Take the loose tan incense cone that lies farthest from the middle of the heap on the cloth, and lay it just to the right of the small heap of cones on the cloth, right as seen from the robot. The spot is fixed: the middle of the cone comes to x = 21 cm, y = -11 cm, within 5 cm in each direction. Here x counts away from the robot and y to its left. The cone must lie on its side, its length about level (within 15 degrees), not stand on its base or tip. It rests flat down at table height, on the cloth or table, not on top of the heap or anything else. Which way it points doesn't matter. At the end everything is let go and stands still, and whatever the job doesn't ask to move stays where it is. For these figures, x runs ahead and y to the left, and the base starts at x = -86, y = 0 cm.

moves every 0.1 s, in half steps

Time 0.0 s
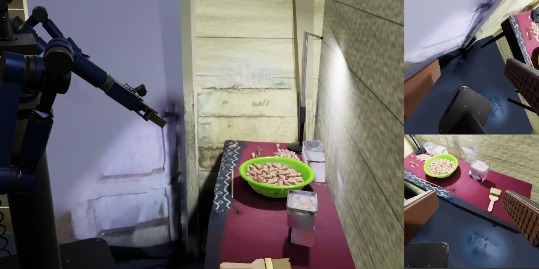C520 R471599549571564529536502407075 L363615777551583521578465447076 E500537

B504498493
L498500504 B509495490
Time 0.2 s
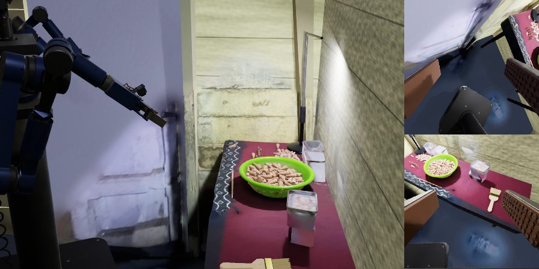C520 R471599548571564529536502407075 L363615777551583521577465447076 E500537

L500500504 B513493486
B516491484
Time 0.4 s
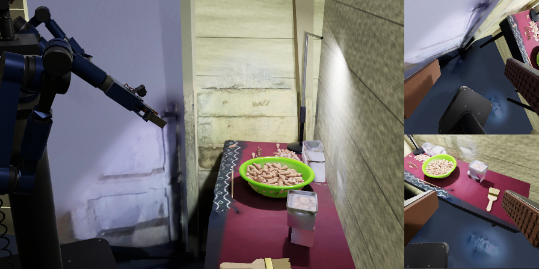C520 R472599547572564528535502406075 L367615777552583520577465446076 E500537

B517491483
B517491482
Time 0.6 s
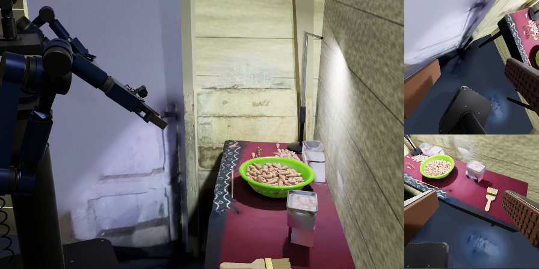C520 R473599544572564527533502406075 L372615776552583519576465445076 E500537

B517491482
B517491482
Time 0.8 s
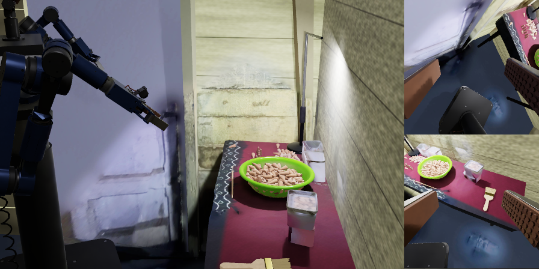C520 R473599542573564526532502405075 L377615775552583518575465443076 E500537

B517491482
B517491483
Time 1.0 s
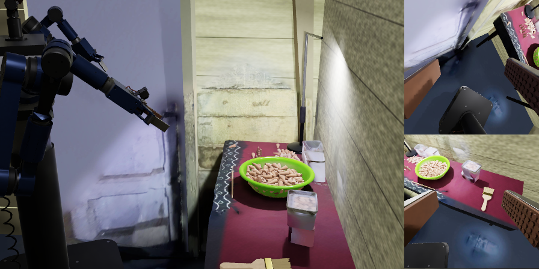C520 R474599540573564525531502405075 L380615775553583518574465442076 E500537

B517491483
B517491483
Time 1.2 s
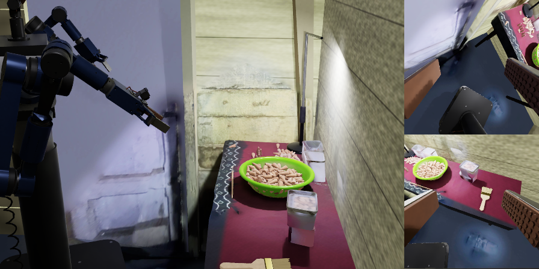C520 R475599537573564523529502404075 L386615774553583516573465441076 E500537

B517491483
B517491483
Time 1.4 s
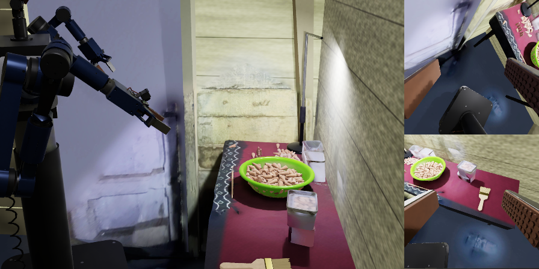C520 R476599535574564522527502404075 L391615773553583516572465440076 E500537

B517491483
B517491482
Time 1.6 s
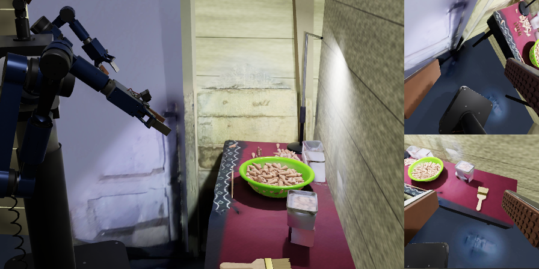C520 R477599532574564521525502403075 L396615772553583515571465439076 E500537

B517491482
B517491482
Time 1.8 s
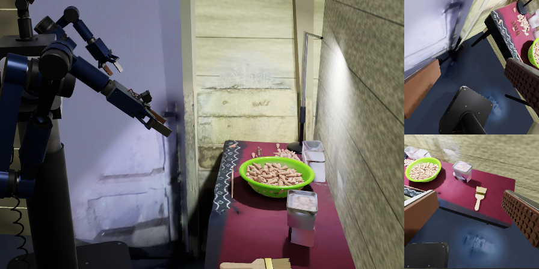C520 R477599530574564520524502403075 L400615771554583514570465437076 E500537

B517491482
B517491483
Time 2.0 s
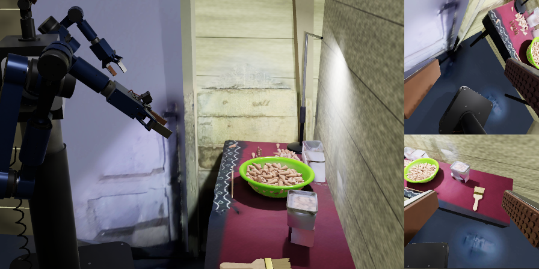C520 R478599527575564518522502402075 L405615769554583513569465436076 E500537

B517491483
B517491483
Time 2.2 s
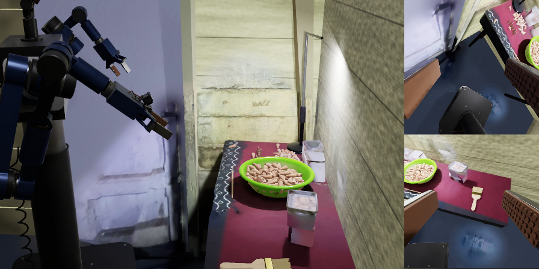C520 R479599525575564517521502402075 L410615768554583512568465435076 E500537

B517491483
B517491482
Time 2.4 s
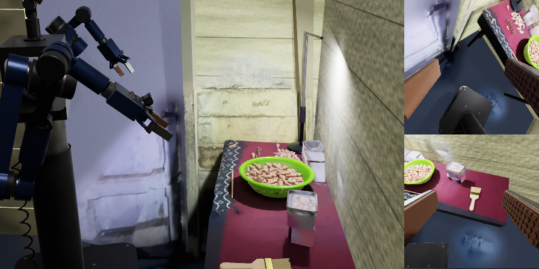C520 R479599522575564516519502402075 L414615767554583511567465434076 E500537

B517491482
B517491482
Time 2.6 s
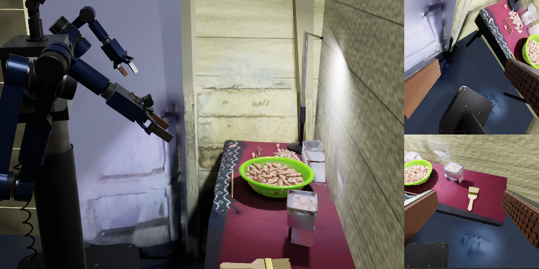C520 R480599520576564515517502402075 L419615765554583510566465433076 E500537

B517491483
B517491483
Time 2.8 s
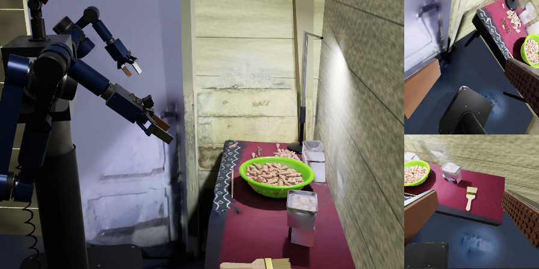C520 R480599518576564514516502401075 L422615764555583510565465432076 E500537

B517491483
B517491482
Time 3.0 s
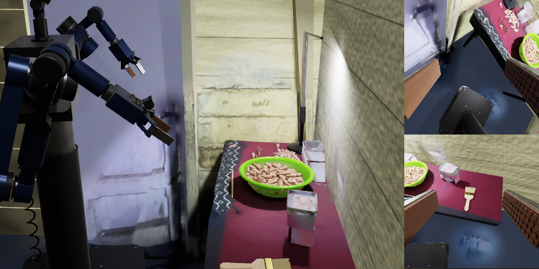C520 R481599515576564512514502401075 L428615762555583508563465431076 E500537

B518491482
B518491482
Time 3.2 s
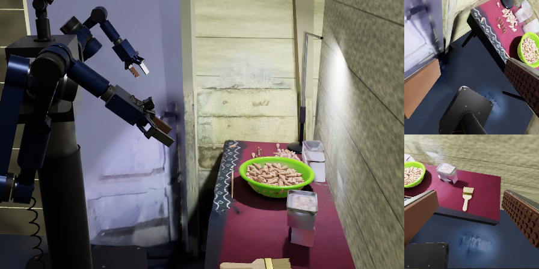C520 R481599512576564511512502401075 L433615760555583507562465430076 E500537

B518491482
B517491483
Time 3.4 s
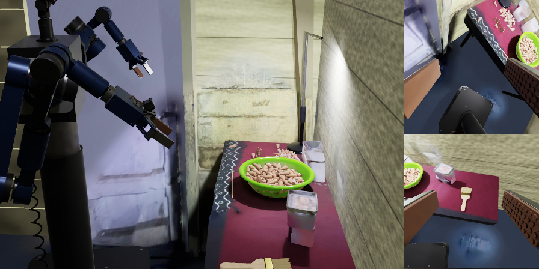C520 R481599510576564509511502401075 L437615759555583507561465429076 E500537

B517491483
B517491483
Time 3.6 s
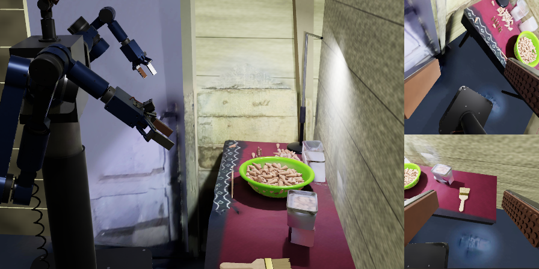C520 R482599508576564509509502400075 L440615757555583506560465428076 E500537

B517491483
B517491482
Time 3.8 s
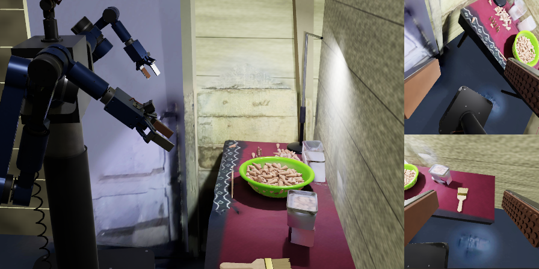C520 R482599505577564507508502400075 L445615755555583505559465427076 E500537

B517491482
B517491482
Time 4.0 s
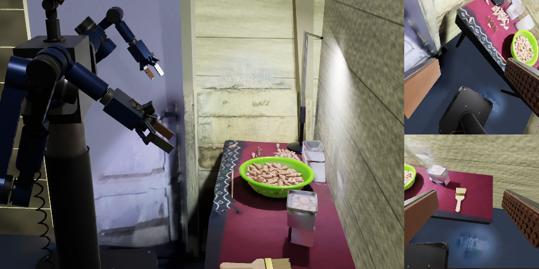C520 R482599502577564506506502400075 L450615753555583504557465426076 E500537

B517491483
B517491483
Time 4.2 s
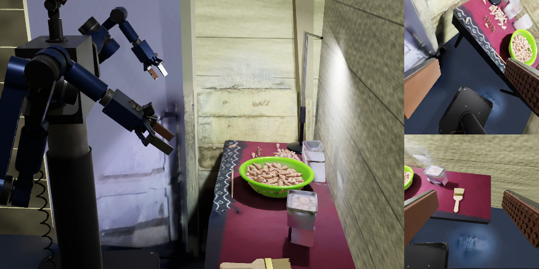C520 R482599499577564504504502400075 L455615751555583503556465425076 E500537

B517491483
B517491483
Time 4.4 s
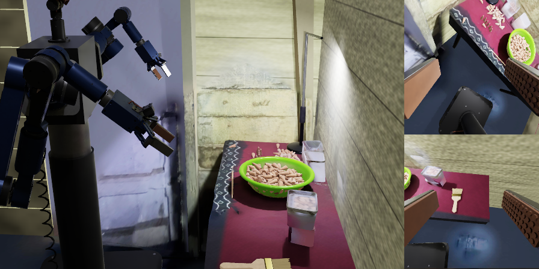C520 R483599498577564503503502400075 L458615749555583502555465424076 E500537

B518492482
B518492482
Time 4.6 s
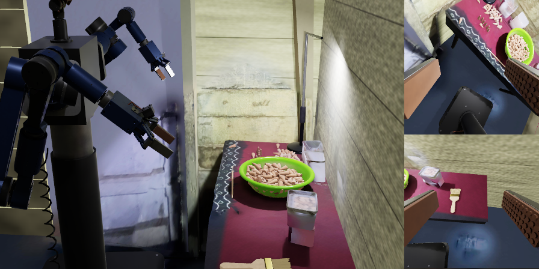C520 R483599494577564502501502400075 L463615746555583501554465423076 E500537

B518492482
B517491482
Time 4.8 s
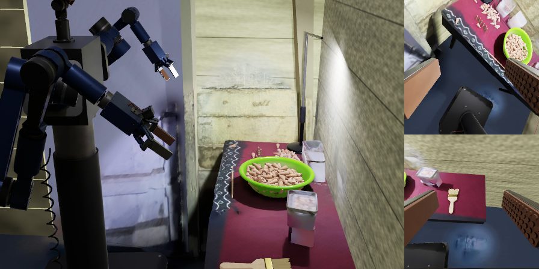C520 R483599492577564501499502400075 L468615744555583500552465422076 E500537

B517491483
B517491483
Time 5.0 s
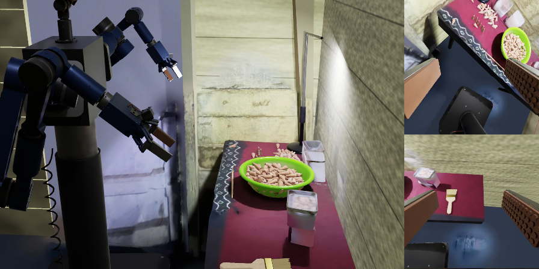C520 R483599489577564499497502400075 L472615742555583499551465421076 E500537

B517491483
B517491483
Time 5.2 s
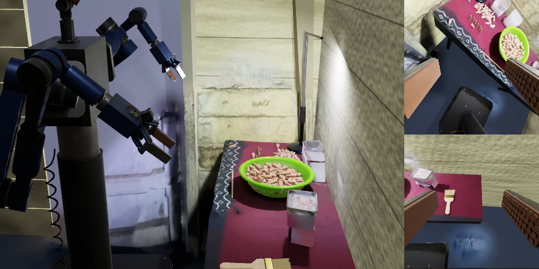C520 R483599487577564498496502400075 L476615739555583498550465420076 E500537

B517491482
B517491482
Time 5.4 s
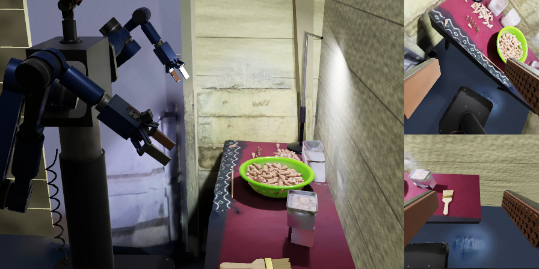C520 R483599484577564497494502400075 L480615737555583497548465420076 E500537

B517492482
B518492483
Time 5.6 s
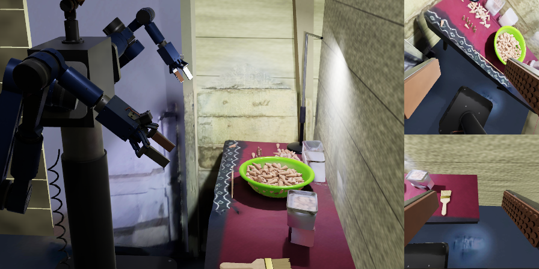C520 R483599481577564495492502400075 L484615734555583496547465419076 E500537

B518492483
B518491483
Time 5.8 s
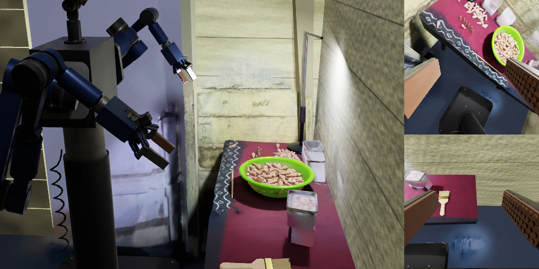C520 R483599479577564494491502400075 L488615732555583496546465418076 E500537

B517491483
B517491482
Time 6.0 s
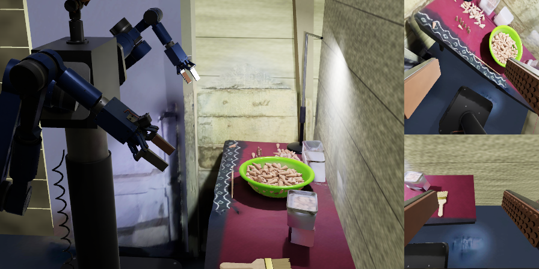C520 R483599476577564493489502401075 L492615729555583495544465417076 E500537

B517491482
B517492482
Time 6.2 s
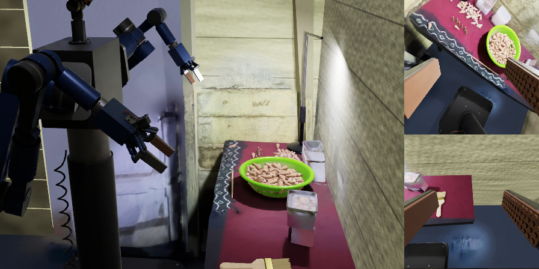C520 R482599474576564492488502401075 L495615727555583494543465417076 E500537

B517492482
B517492483
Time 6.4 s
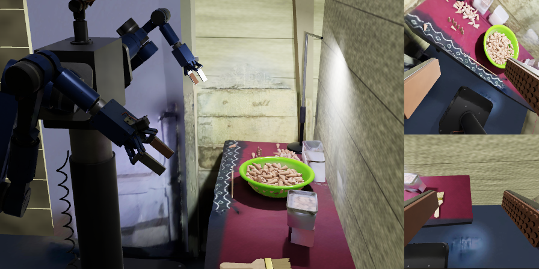C520 R482599471576564490486502401075 L500615723555583493541465416076 E500537

B517491483
B517491483
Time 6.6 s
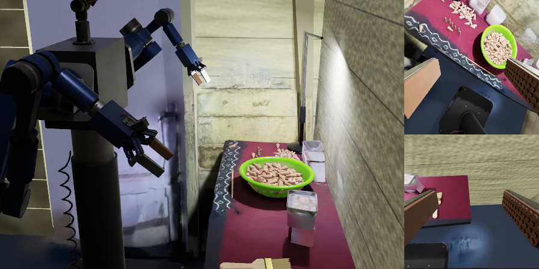C520 R482599469576564489484502401075 L504615720555583492540465415076 E500537

B518491483
B518492482
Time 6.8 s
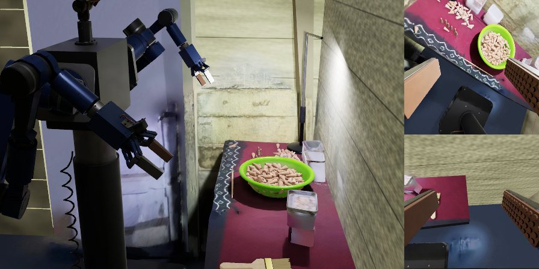C520 R481599466576564488483502402075 L508615717555583491539465415076 E500537

B518492482
B517492482
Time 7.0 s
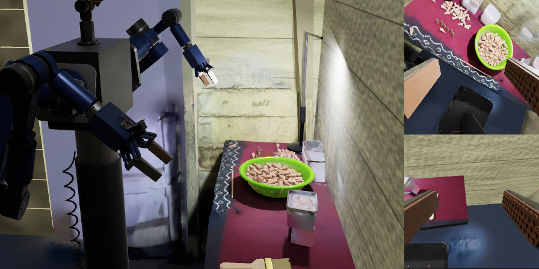C520 R481599464576564487481502402075 L511615715555583490538465414076 E500537

B517491482
B517491483
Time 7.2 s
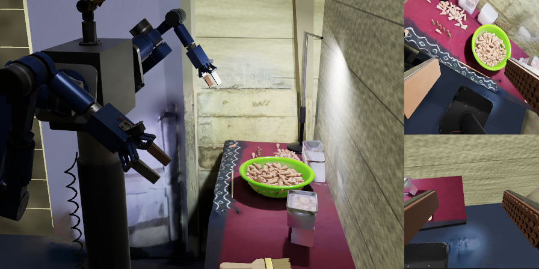C520 R480599461575564485479502402075 L516615711554583489536465413076 E500537

B517491483
B518492483
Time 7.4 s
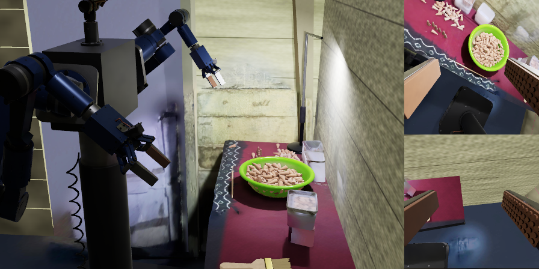C520 R480599459575564484478502402075 L518615709554583488535465413076 E500537

B518492483
B513494487
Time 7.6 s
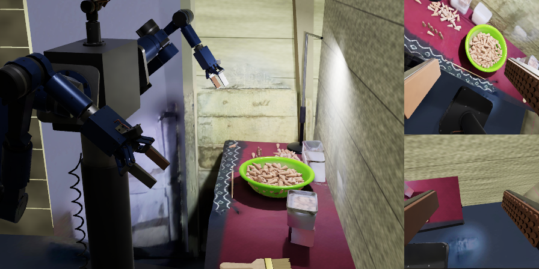C520 R480599456575564483476502403075 L523615705554583487533465412076 E500537

B509496492
hold
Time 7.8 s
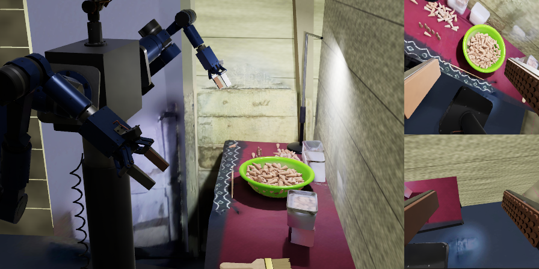C520 R479599455575564482475502403075 L525615703554583487532465412076 E500537

hold
hold
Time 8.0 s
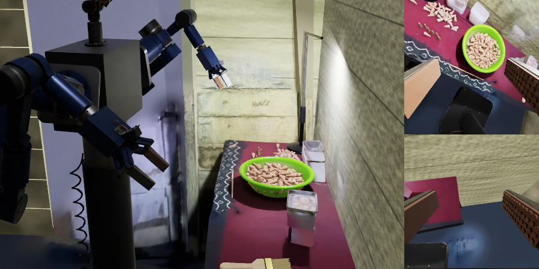C520 R479599454575564482475502403075 L525615703554583487532465412076 E500537

hold
hold
L508514519496486501460
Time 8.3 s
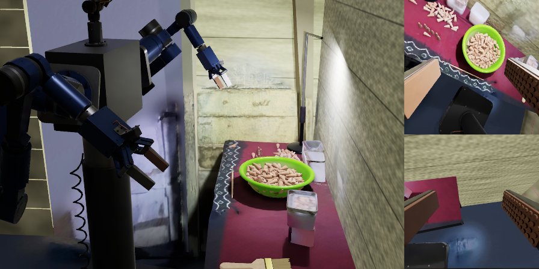C520 R479599454575564482475502403075 L526615703554583487534465413072 E500537

L517528537492472502460
L517548556488452509464
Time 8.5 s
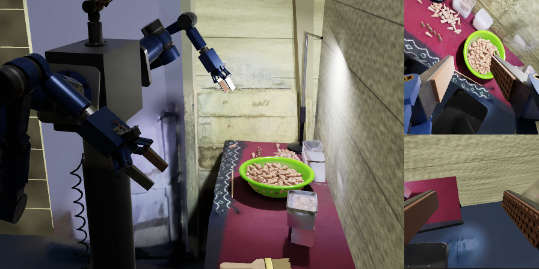C520 R479599454575564482475502403075 L530618707556582491546460420039 E500537

L520558567482436510484
L509562568484434512500
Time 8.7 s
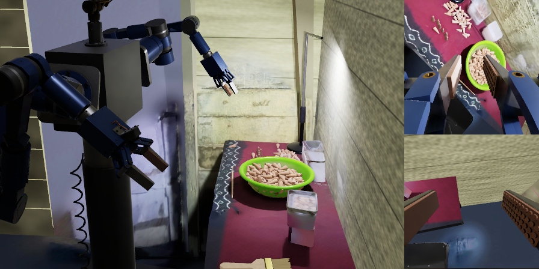C520 R479599454575564482475502403075 L532624714555584499566456439029 E500537

L508556562484434512500
L514548550482438510500
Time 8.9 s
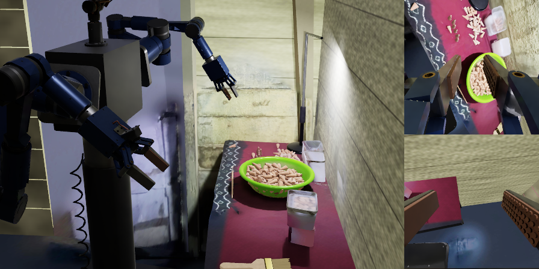C520 R479599454575564482475502403075 L533629721551586506581455463029 E500537

L515544546482438510500
L514540542483438508500
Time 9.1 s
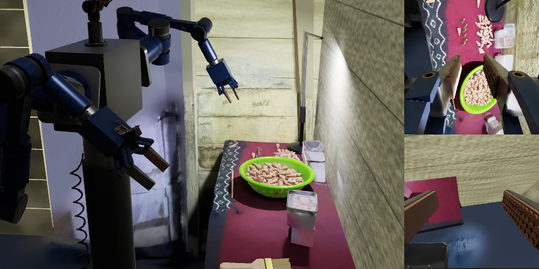C520 R479599454575564482475502403075 L535634727546588512589456489029 E500537

L513538540483440508500
L513540540481438508500
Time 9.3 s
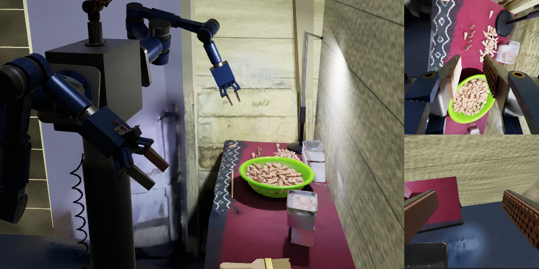C520 R479599454575564482475502403075 L537638731539590516590458515029 E500537

L513540540481436506500
L509540541483436508500
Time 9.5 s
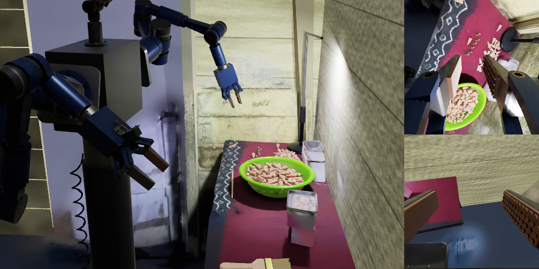C520 R479599454575564482475502403075 L538642736533593519583462540029 E500537

L507540541481436508500
L507540539481436506500
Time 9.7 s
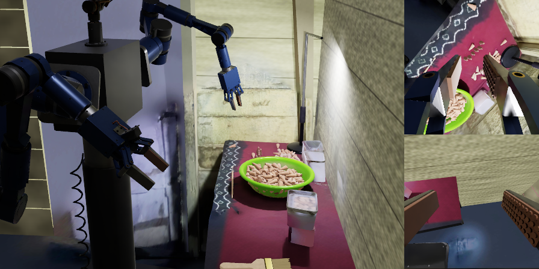C520 R479599454575564482475502403075 L539646741525595520571468563029 E500537

L504540544481436508500
L504544544481436508500
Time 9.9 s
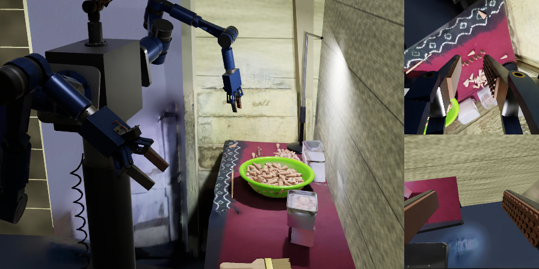C520 R479599454575564482475502403075 L540650746517597517553476581029 E500537

L503546549483434508500
L497548550481434508500
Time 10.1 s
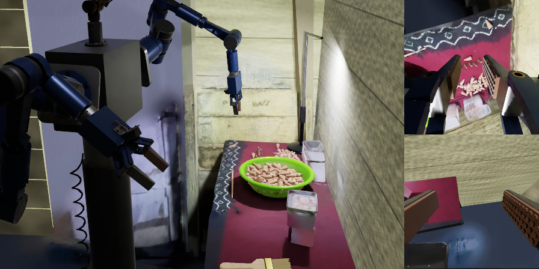C520 R479599454575564482475502403075 L540655751511598514531484594029 E500537

L496550552481434506500
L491556560481434508500
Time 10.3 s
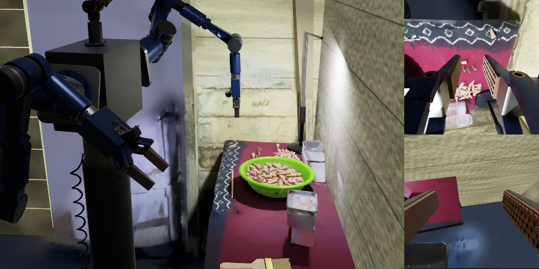C520 R479599454575564482475502403075 L540661756505600508506492599029 E500537

L486564565481434508500
L483576568487450507500
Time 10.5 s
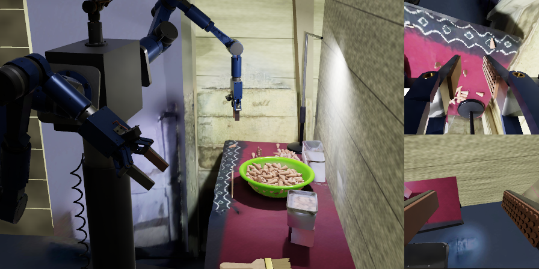C520 R479599454575564482475502403075 L540668763502600502483498598029 E500537

L479586570491468506500
L481594560497484503500
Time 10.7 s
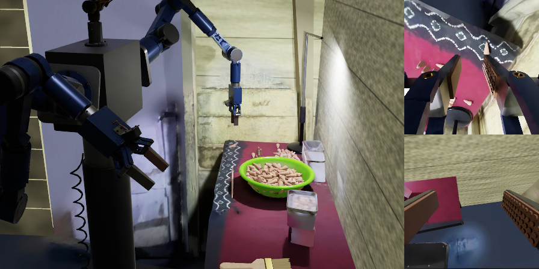C520 R479599454575564482475502403075 L539677771501600500473501596029 E500537

L483596551
L485586534
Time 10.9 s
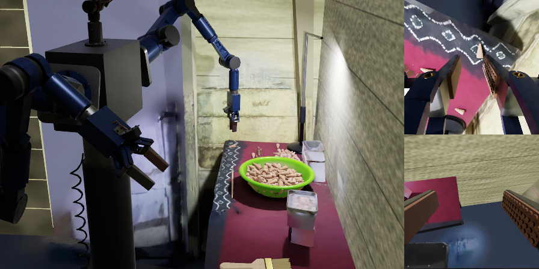C520 R479599454575564482475502403075 L538685775501600500472501596029 E500537

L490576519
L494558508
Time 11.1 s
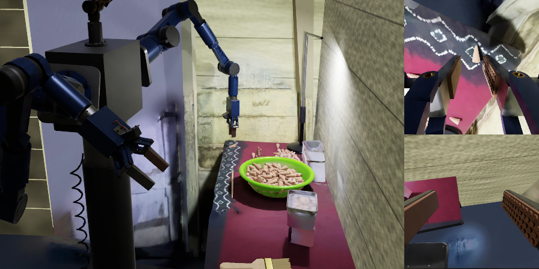C520 R479599454575564482475502403075 L537695777501600500472500596029 E500537

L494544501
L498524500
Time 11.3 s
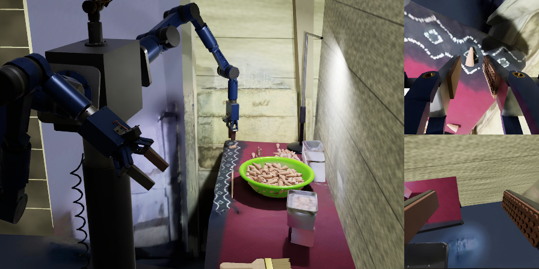C520 R479599454575564482475502403075 L536699777500600500472500596029 E500537

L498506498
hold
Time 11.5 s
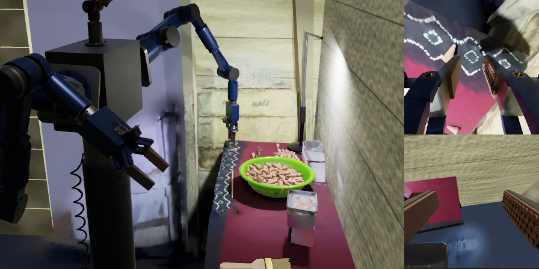C520 R479599454575564482475502403075 L536699777500600499472501596029 E500537

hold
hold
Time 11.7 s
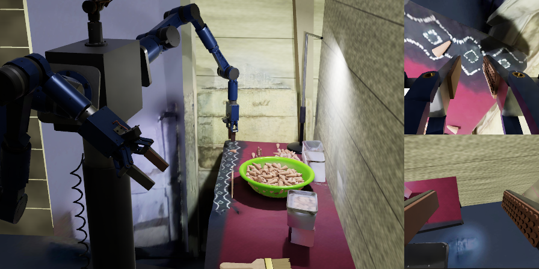C520 R479599454575564482475502403075 L536699778500600500472500596029 E500537

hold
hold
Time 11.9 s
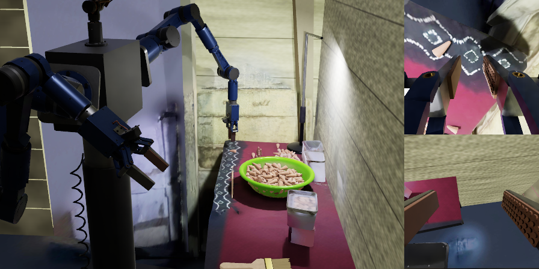C520 R479599454575564482475502403075 L536699778500600500472500596029 E500537

hold
L503498485500528500500
L503496470500554500500
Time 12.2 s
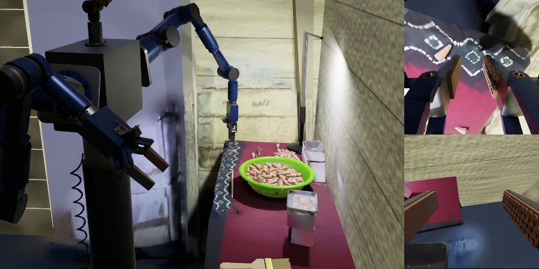C520 R479599454575564482475502403075 L536699777500600500481500598029 E500537

L505496466498560500500
L503496470500564500500
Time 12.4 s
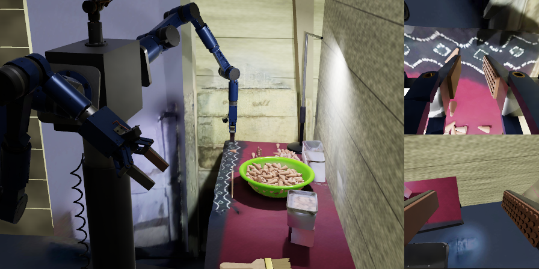C520 R479599454575564482475502403075 L537698773500600499505501600029 E500537

L503500470500566500500
L505500470500566500500
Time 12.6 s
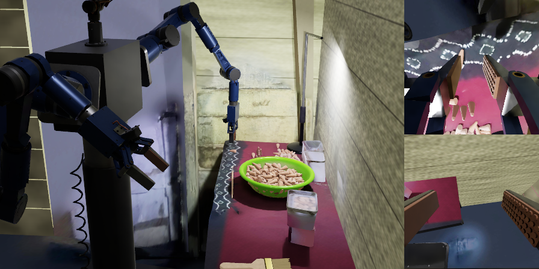C520 R479599454575564482475502403075 L537698770500600500531500595029 E500537

L505508470500552500500
L505516468500540500500
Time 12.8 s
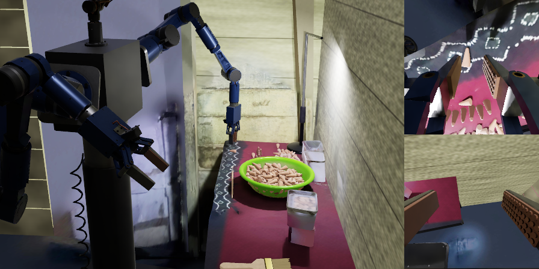C520 R479599454575564482475502403075 L537699766500600500554500584029 E500537

L502510481500520500500
L501502494
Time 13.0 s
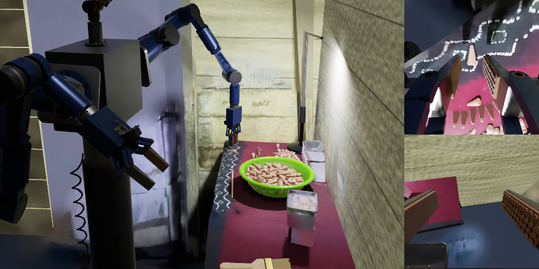C520 R479599454575564482475502403075 L537700764499600500558501581029 E500537

hold
hold
L502518498
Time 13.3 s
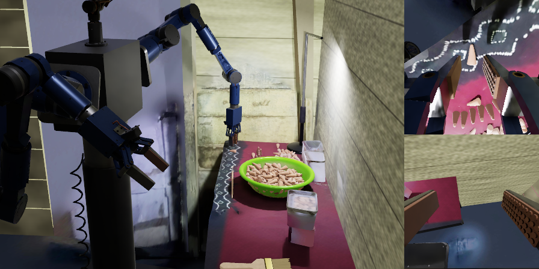C520 R479599454575564482475502403075 L538701764500600500559500581029 E500537

L503534497
L501534496
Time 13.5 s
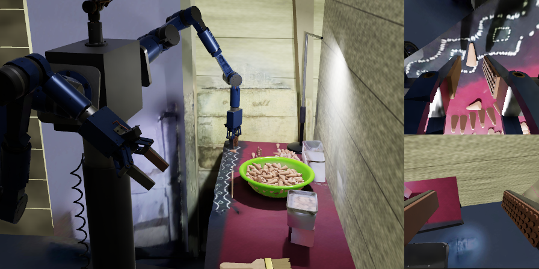C520 R479599454575564482475502403075 L538704764500600500559500581029 E500537

L500530498
L498522498
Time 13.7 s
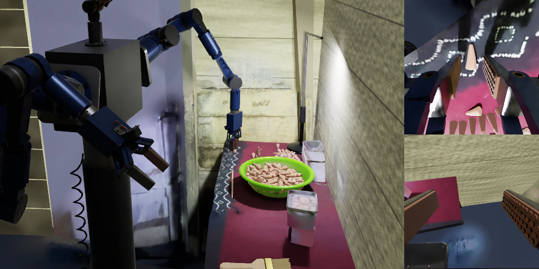C520 R479599454575564482475502403075 L538707764500600500558500581029 E500537

L498516498
L500508500498500500495
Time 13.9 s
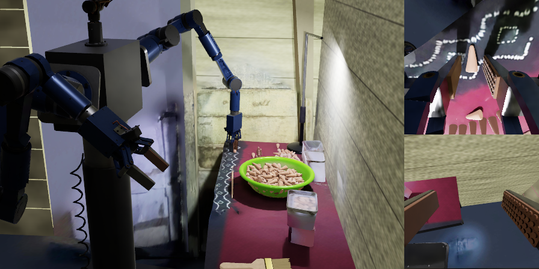C520 R479599454575564482475502403075 L538708764500600500558500581029 E500537

L500502500498500500495
L500500500500500500492
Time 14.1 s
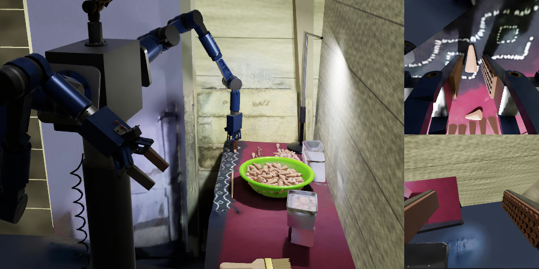C520 R479599454575564482475502403075 L538709764500600499558501581025 E500537

L500500498500500500492
L500500498500500500492
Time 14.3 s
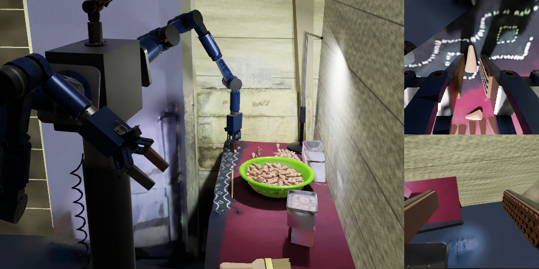C520 R479599454575564482475502403075 L538709764500600499558501581018 E500537

L500500500500500500492
L500500500500500500492
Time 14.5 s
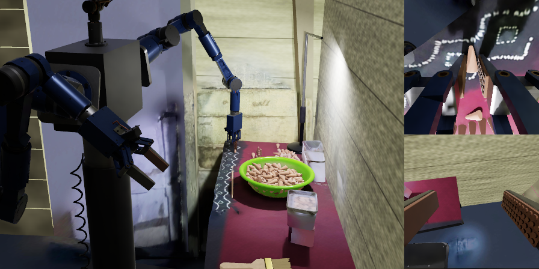C520 R479599454575564482475502403075 L538709764500600499558501581014 E500537

L500500500500500500494
L500500500500500500494
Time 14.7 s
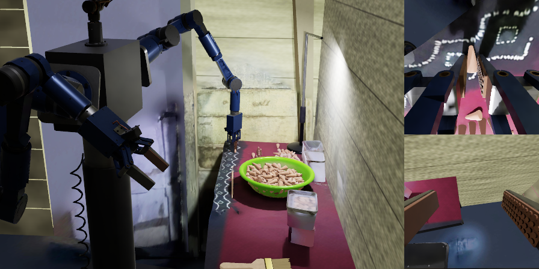C520 R479599454575564482475502403075 L538709764500600499558501581013 E500537

L500500500500500500495
L500500500500500500495
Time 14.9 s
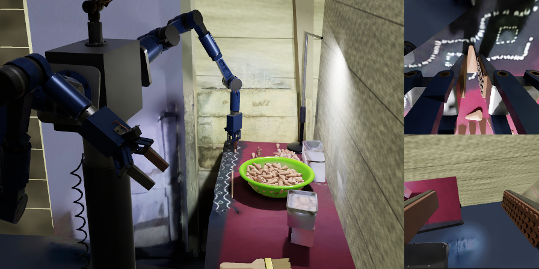C520 R479599454575564482475502403075 L538709764500600499558501581013 E500537

L500482500500500500506
L500464500
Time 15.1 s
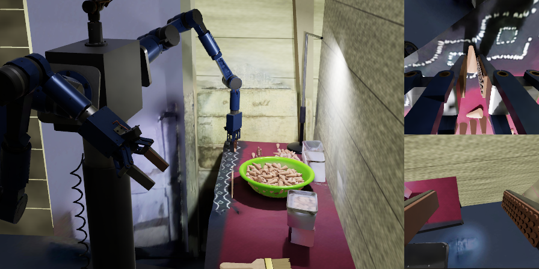C520 R479599454575564482475502403075 L538706764499600499558501581013 E500537

L502450502
L502440502
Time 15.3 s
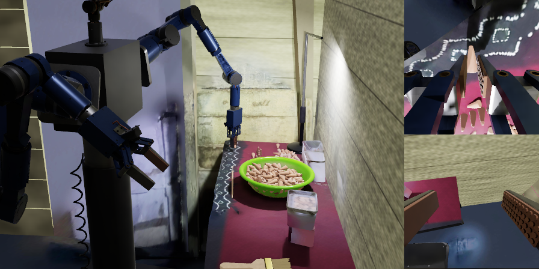C520 R479599454575564482475502403075 L538702764499600499558501581013 E500537

L502464502
L503492503
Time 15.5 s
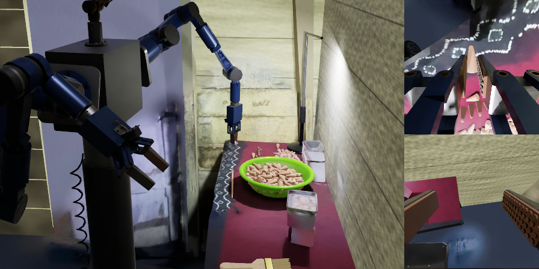C520 R479599454575564482475502403075 L538698764500600499558501581013 E500537

hold
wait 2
L517494484500496500500
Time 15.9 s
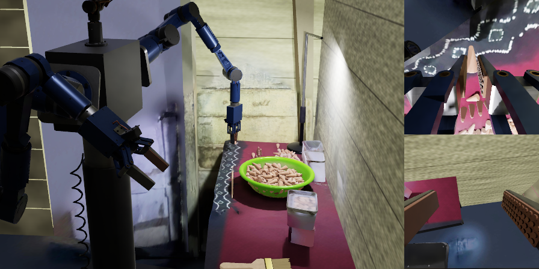C520 R479599454575564482475502403075 L538697763499600499558501582013 E500537

L534488470500492500500
L561482451500484500500
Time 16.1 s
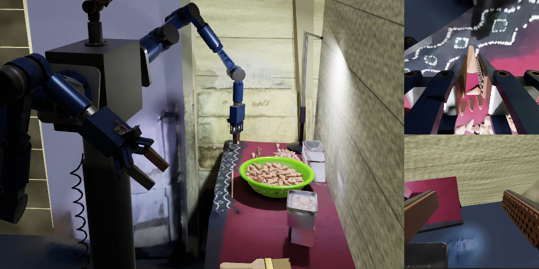C520 R479599454575564482475502403075 L542696760499600499553501585013 E500537

L578478437500474500500
L590482428500468498500
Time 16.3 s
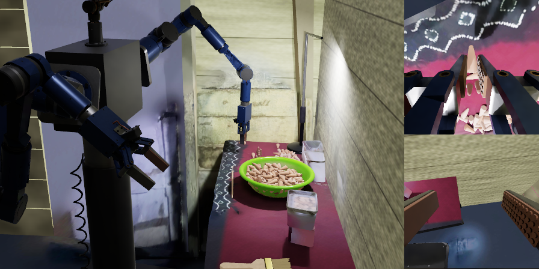C520 R479599454575564482475502403075 L551694753499600499542501591013 E500537

L593488423500464498500
L595494421500464498500
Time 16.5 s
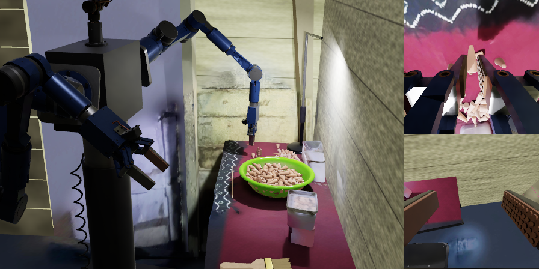C520 R479599454575564482475502403075 L561693745499600500528501596013 E500537

L595498421500462498500
L592500419500464498500
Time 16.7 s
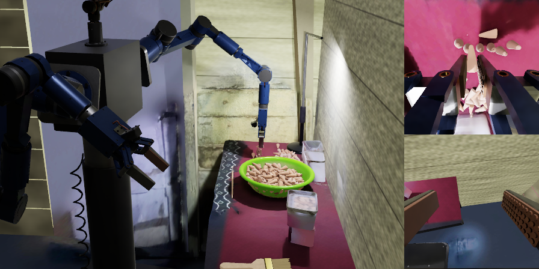C520 R479599454575564482475502403075 L571693737499600500513500599013 E500537

L591500422500468498500
L589502422500476500500
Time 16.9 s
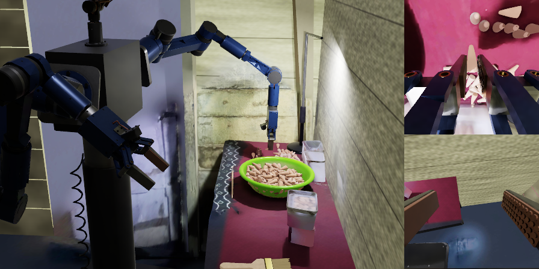C520 R479599454575564482475502403075 L580693729499600500501500600013 E500537

L588502420500484500500
L583504425498492498500
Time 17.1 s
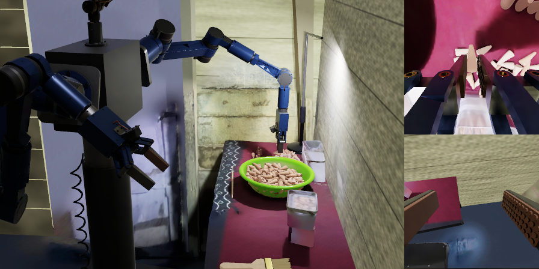C520 R479599454575564482475502403075 L590693722500600500496500600013 E500537

L575508434
L552530451
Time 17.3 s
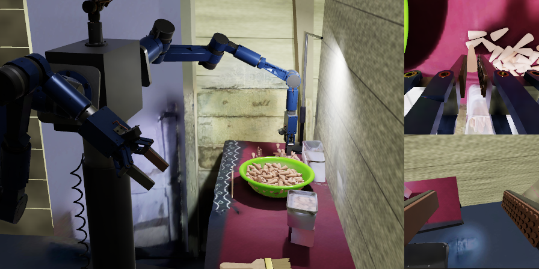C520 R479599454575564482475502403075 L598694716500600499495501600013 E500537

L537548463
L517550478
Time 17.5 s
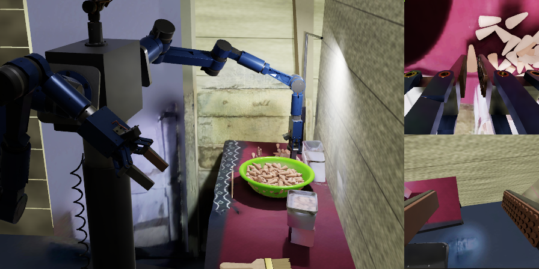C520 R479599454575564482475502403075 L601699712500600499496501600013 E500537

L504550489
L499540496
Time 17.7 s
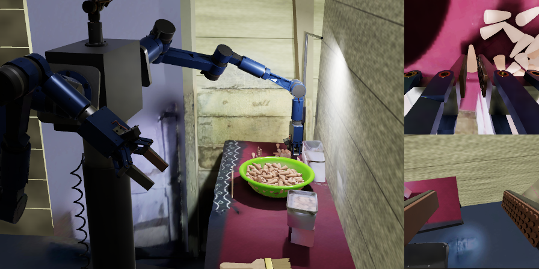C520 R479599454575564482475502403075 L602704711500600499496501600013 E500537

L498528499
L498520500
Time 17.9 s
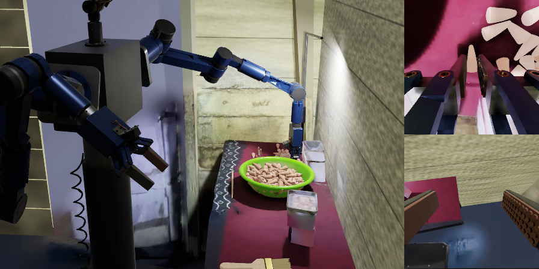C520 R479599454575564482475502403075 L602706711500600499496501600013 E500537

L498518500
L500510498
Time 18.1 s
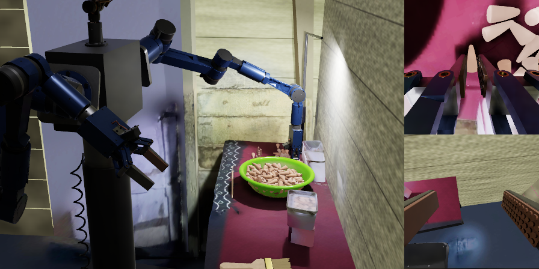C520 R479599454575564482475502403075 L602708711500600499496501600013 E500537

hold
hold
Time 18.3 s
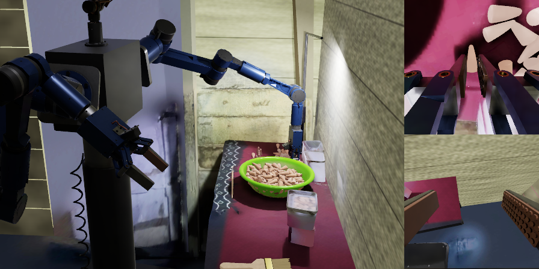C520 R479599454575564482475502403075 L602709711500600499496501600013 E500537

hold
L500500500500502500514
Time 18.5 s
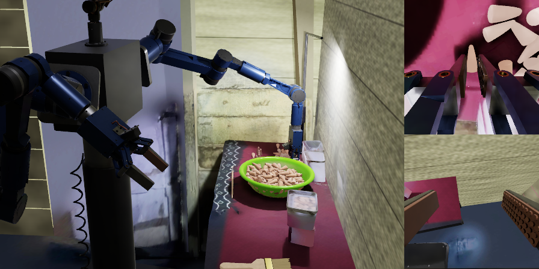C520 R479599454575564482475502403075 L602709711500600499496501600015 E500537

L500500500500502500512
L500500502500500500508
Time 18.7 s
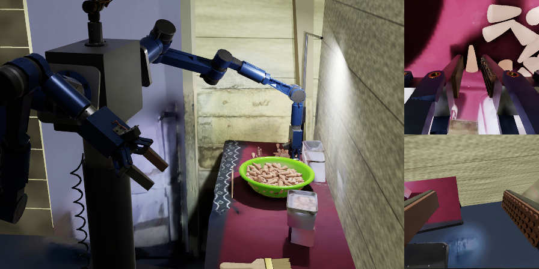C520 R479599454575564482475502403075 L602709711500600499496501600024 E500537

hold
hold
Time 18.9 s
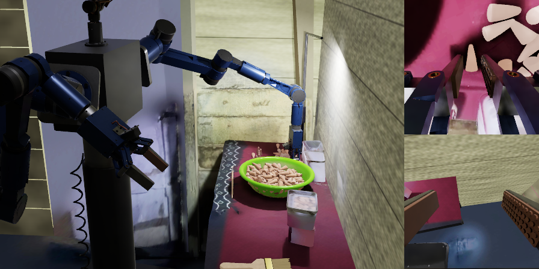C520 R479599454575564482475502403075 L602709711500600499496501600024 E500537

hold
L500480500
L500460500
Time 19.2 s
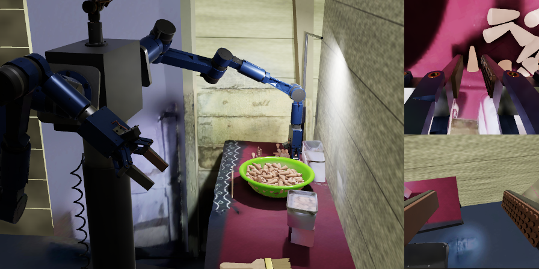C520 R479599454575564482475502403075 L601706711500600499497501600024 E500537

L502434501
L500414502
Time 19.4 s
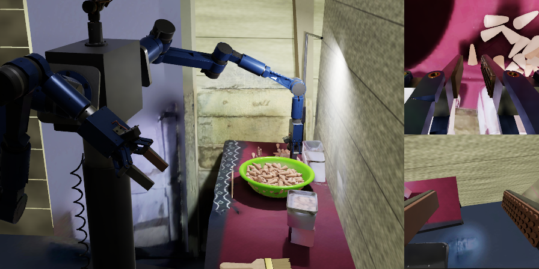C520 R479599454575564482475502403075 L601698711500600499497501600024 E500537

L495400505500500500540
L487394507500500500540
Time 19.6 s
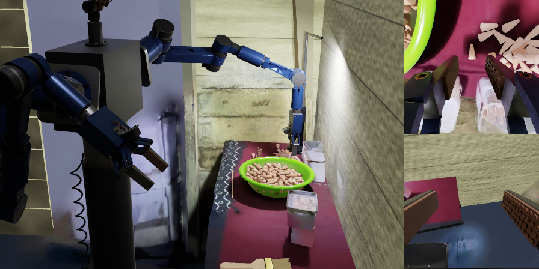C520 R479599454575564482475502403075 L600690711499600499497501600035 E500537

L470412513501498498539
L455434517501500498520
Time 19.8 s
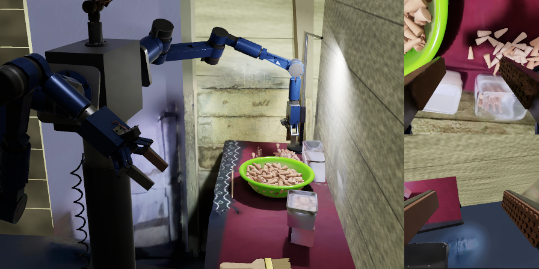C520 R479599454575564482475502403075 L596679712500600500496500600069 E500537

L457456516500500500509
L464472512
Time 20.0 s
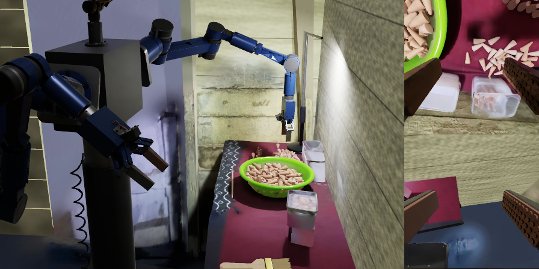C520 R479599454575564482475502403075 L591675714500600500496500600073 E500537

L479486509
L497496505
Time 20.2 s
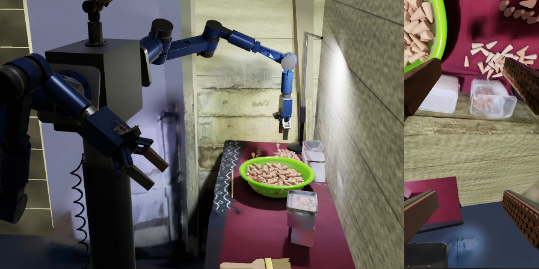C520 R479599454575564482475502403075 L589674715499600500496500600073 E500537

hold
hold
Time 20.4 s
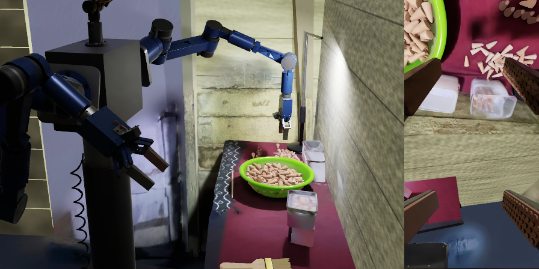C520 R479599454575564482475502403075 L589674715499600500496500600073 E500537

hold
hold
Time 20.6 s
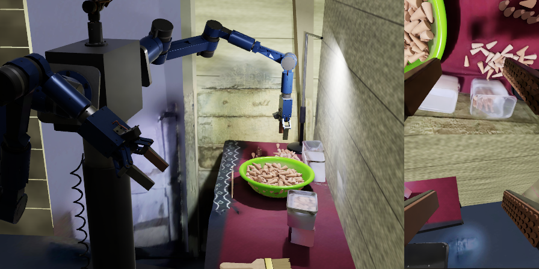C520 R479599454575564482475502403075 L589674715499600500496500600073 E500537

hold
hold
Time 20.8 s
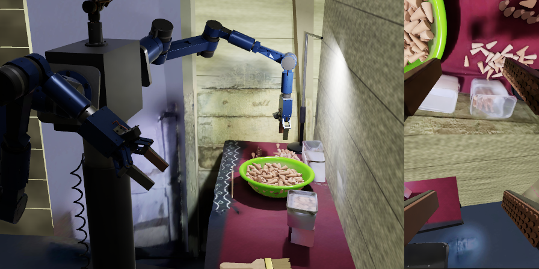C520 R479599454575564482475502403075 L589674715499600500496500600073 E500537

hold
hold
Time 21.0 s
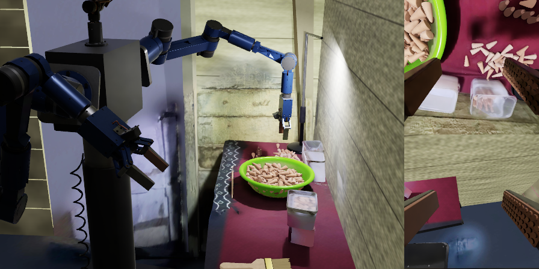C520 R479599454575564482475502403075 L589674715499600500496500600073 E500537

hold
hold
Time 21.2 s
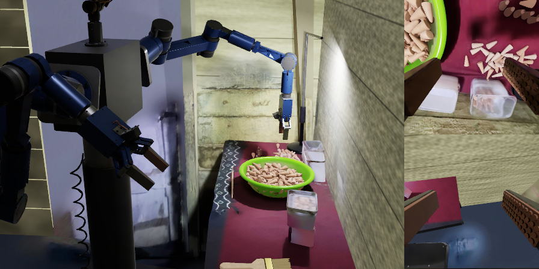C520 R479599454575564482475502403075 L589674715499600500496500600073 E500537

hold
hold
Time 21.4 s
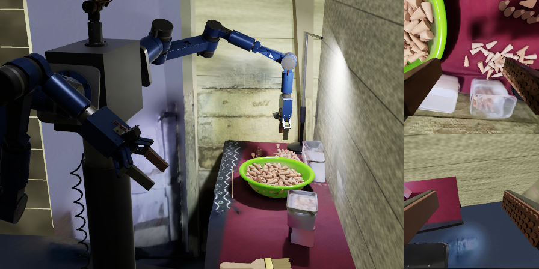C520 R479599454575564482475502403075 L589674715499600500496500600073 E500537

done
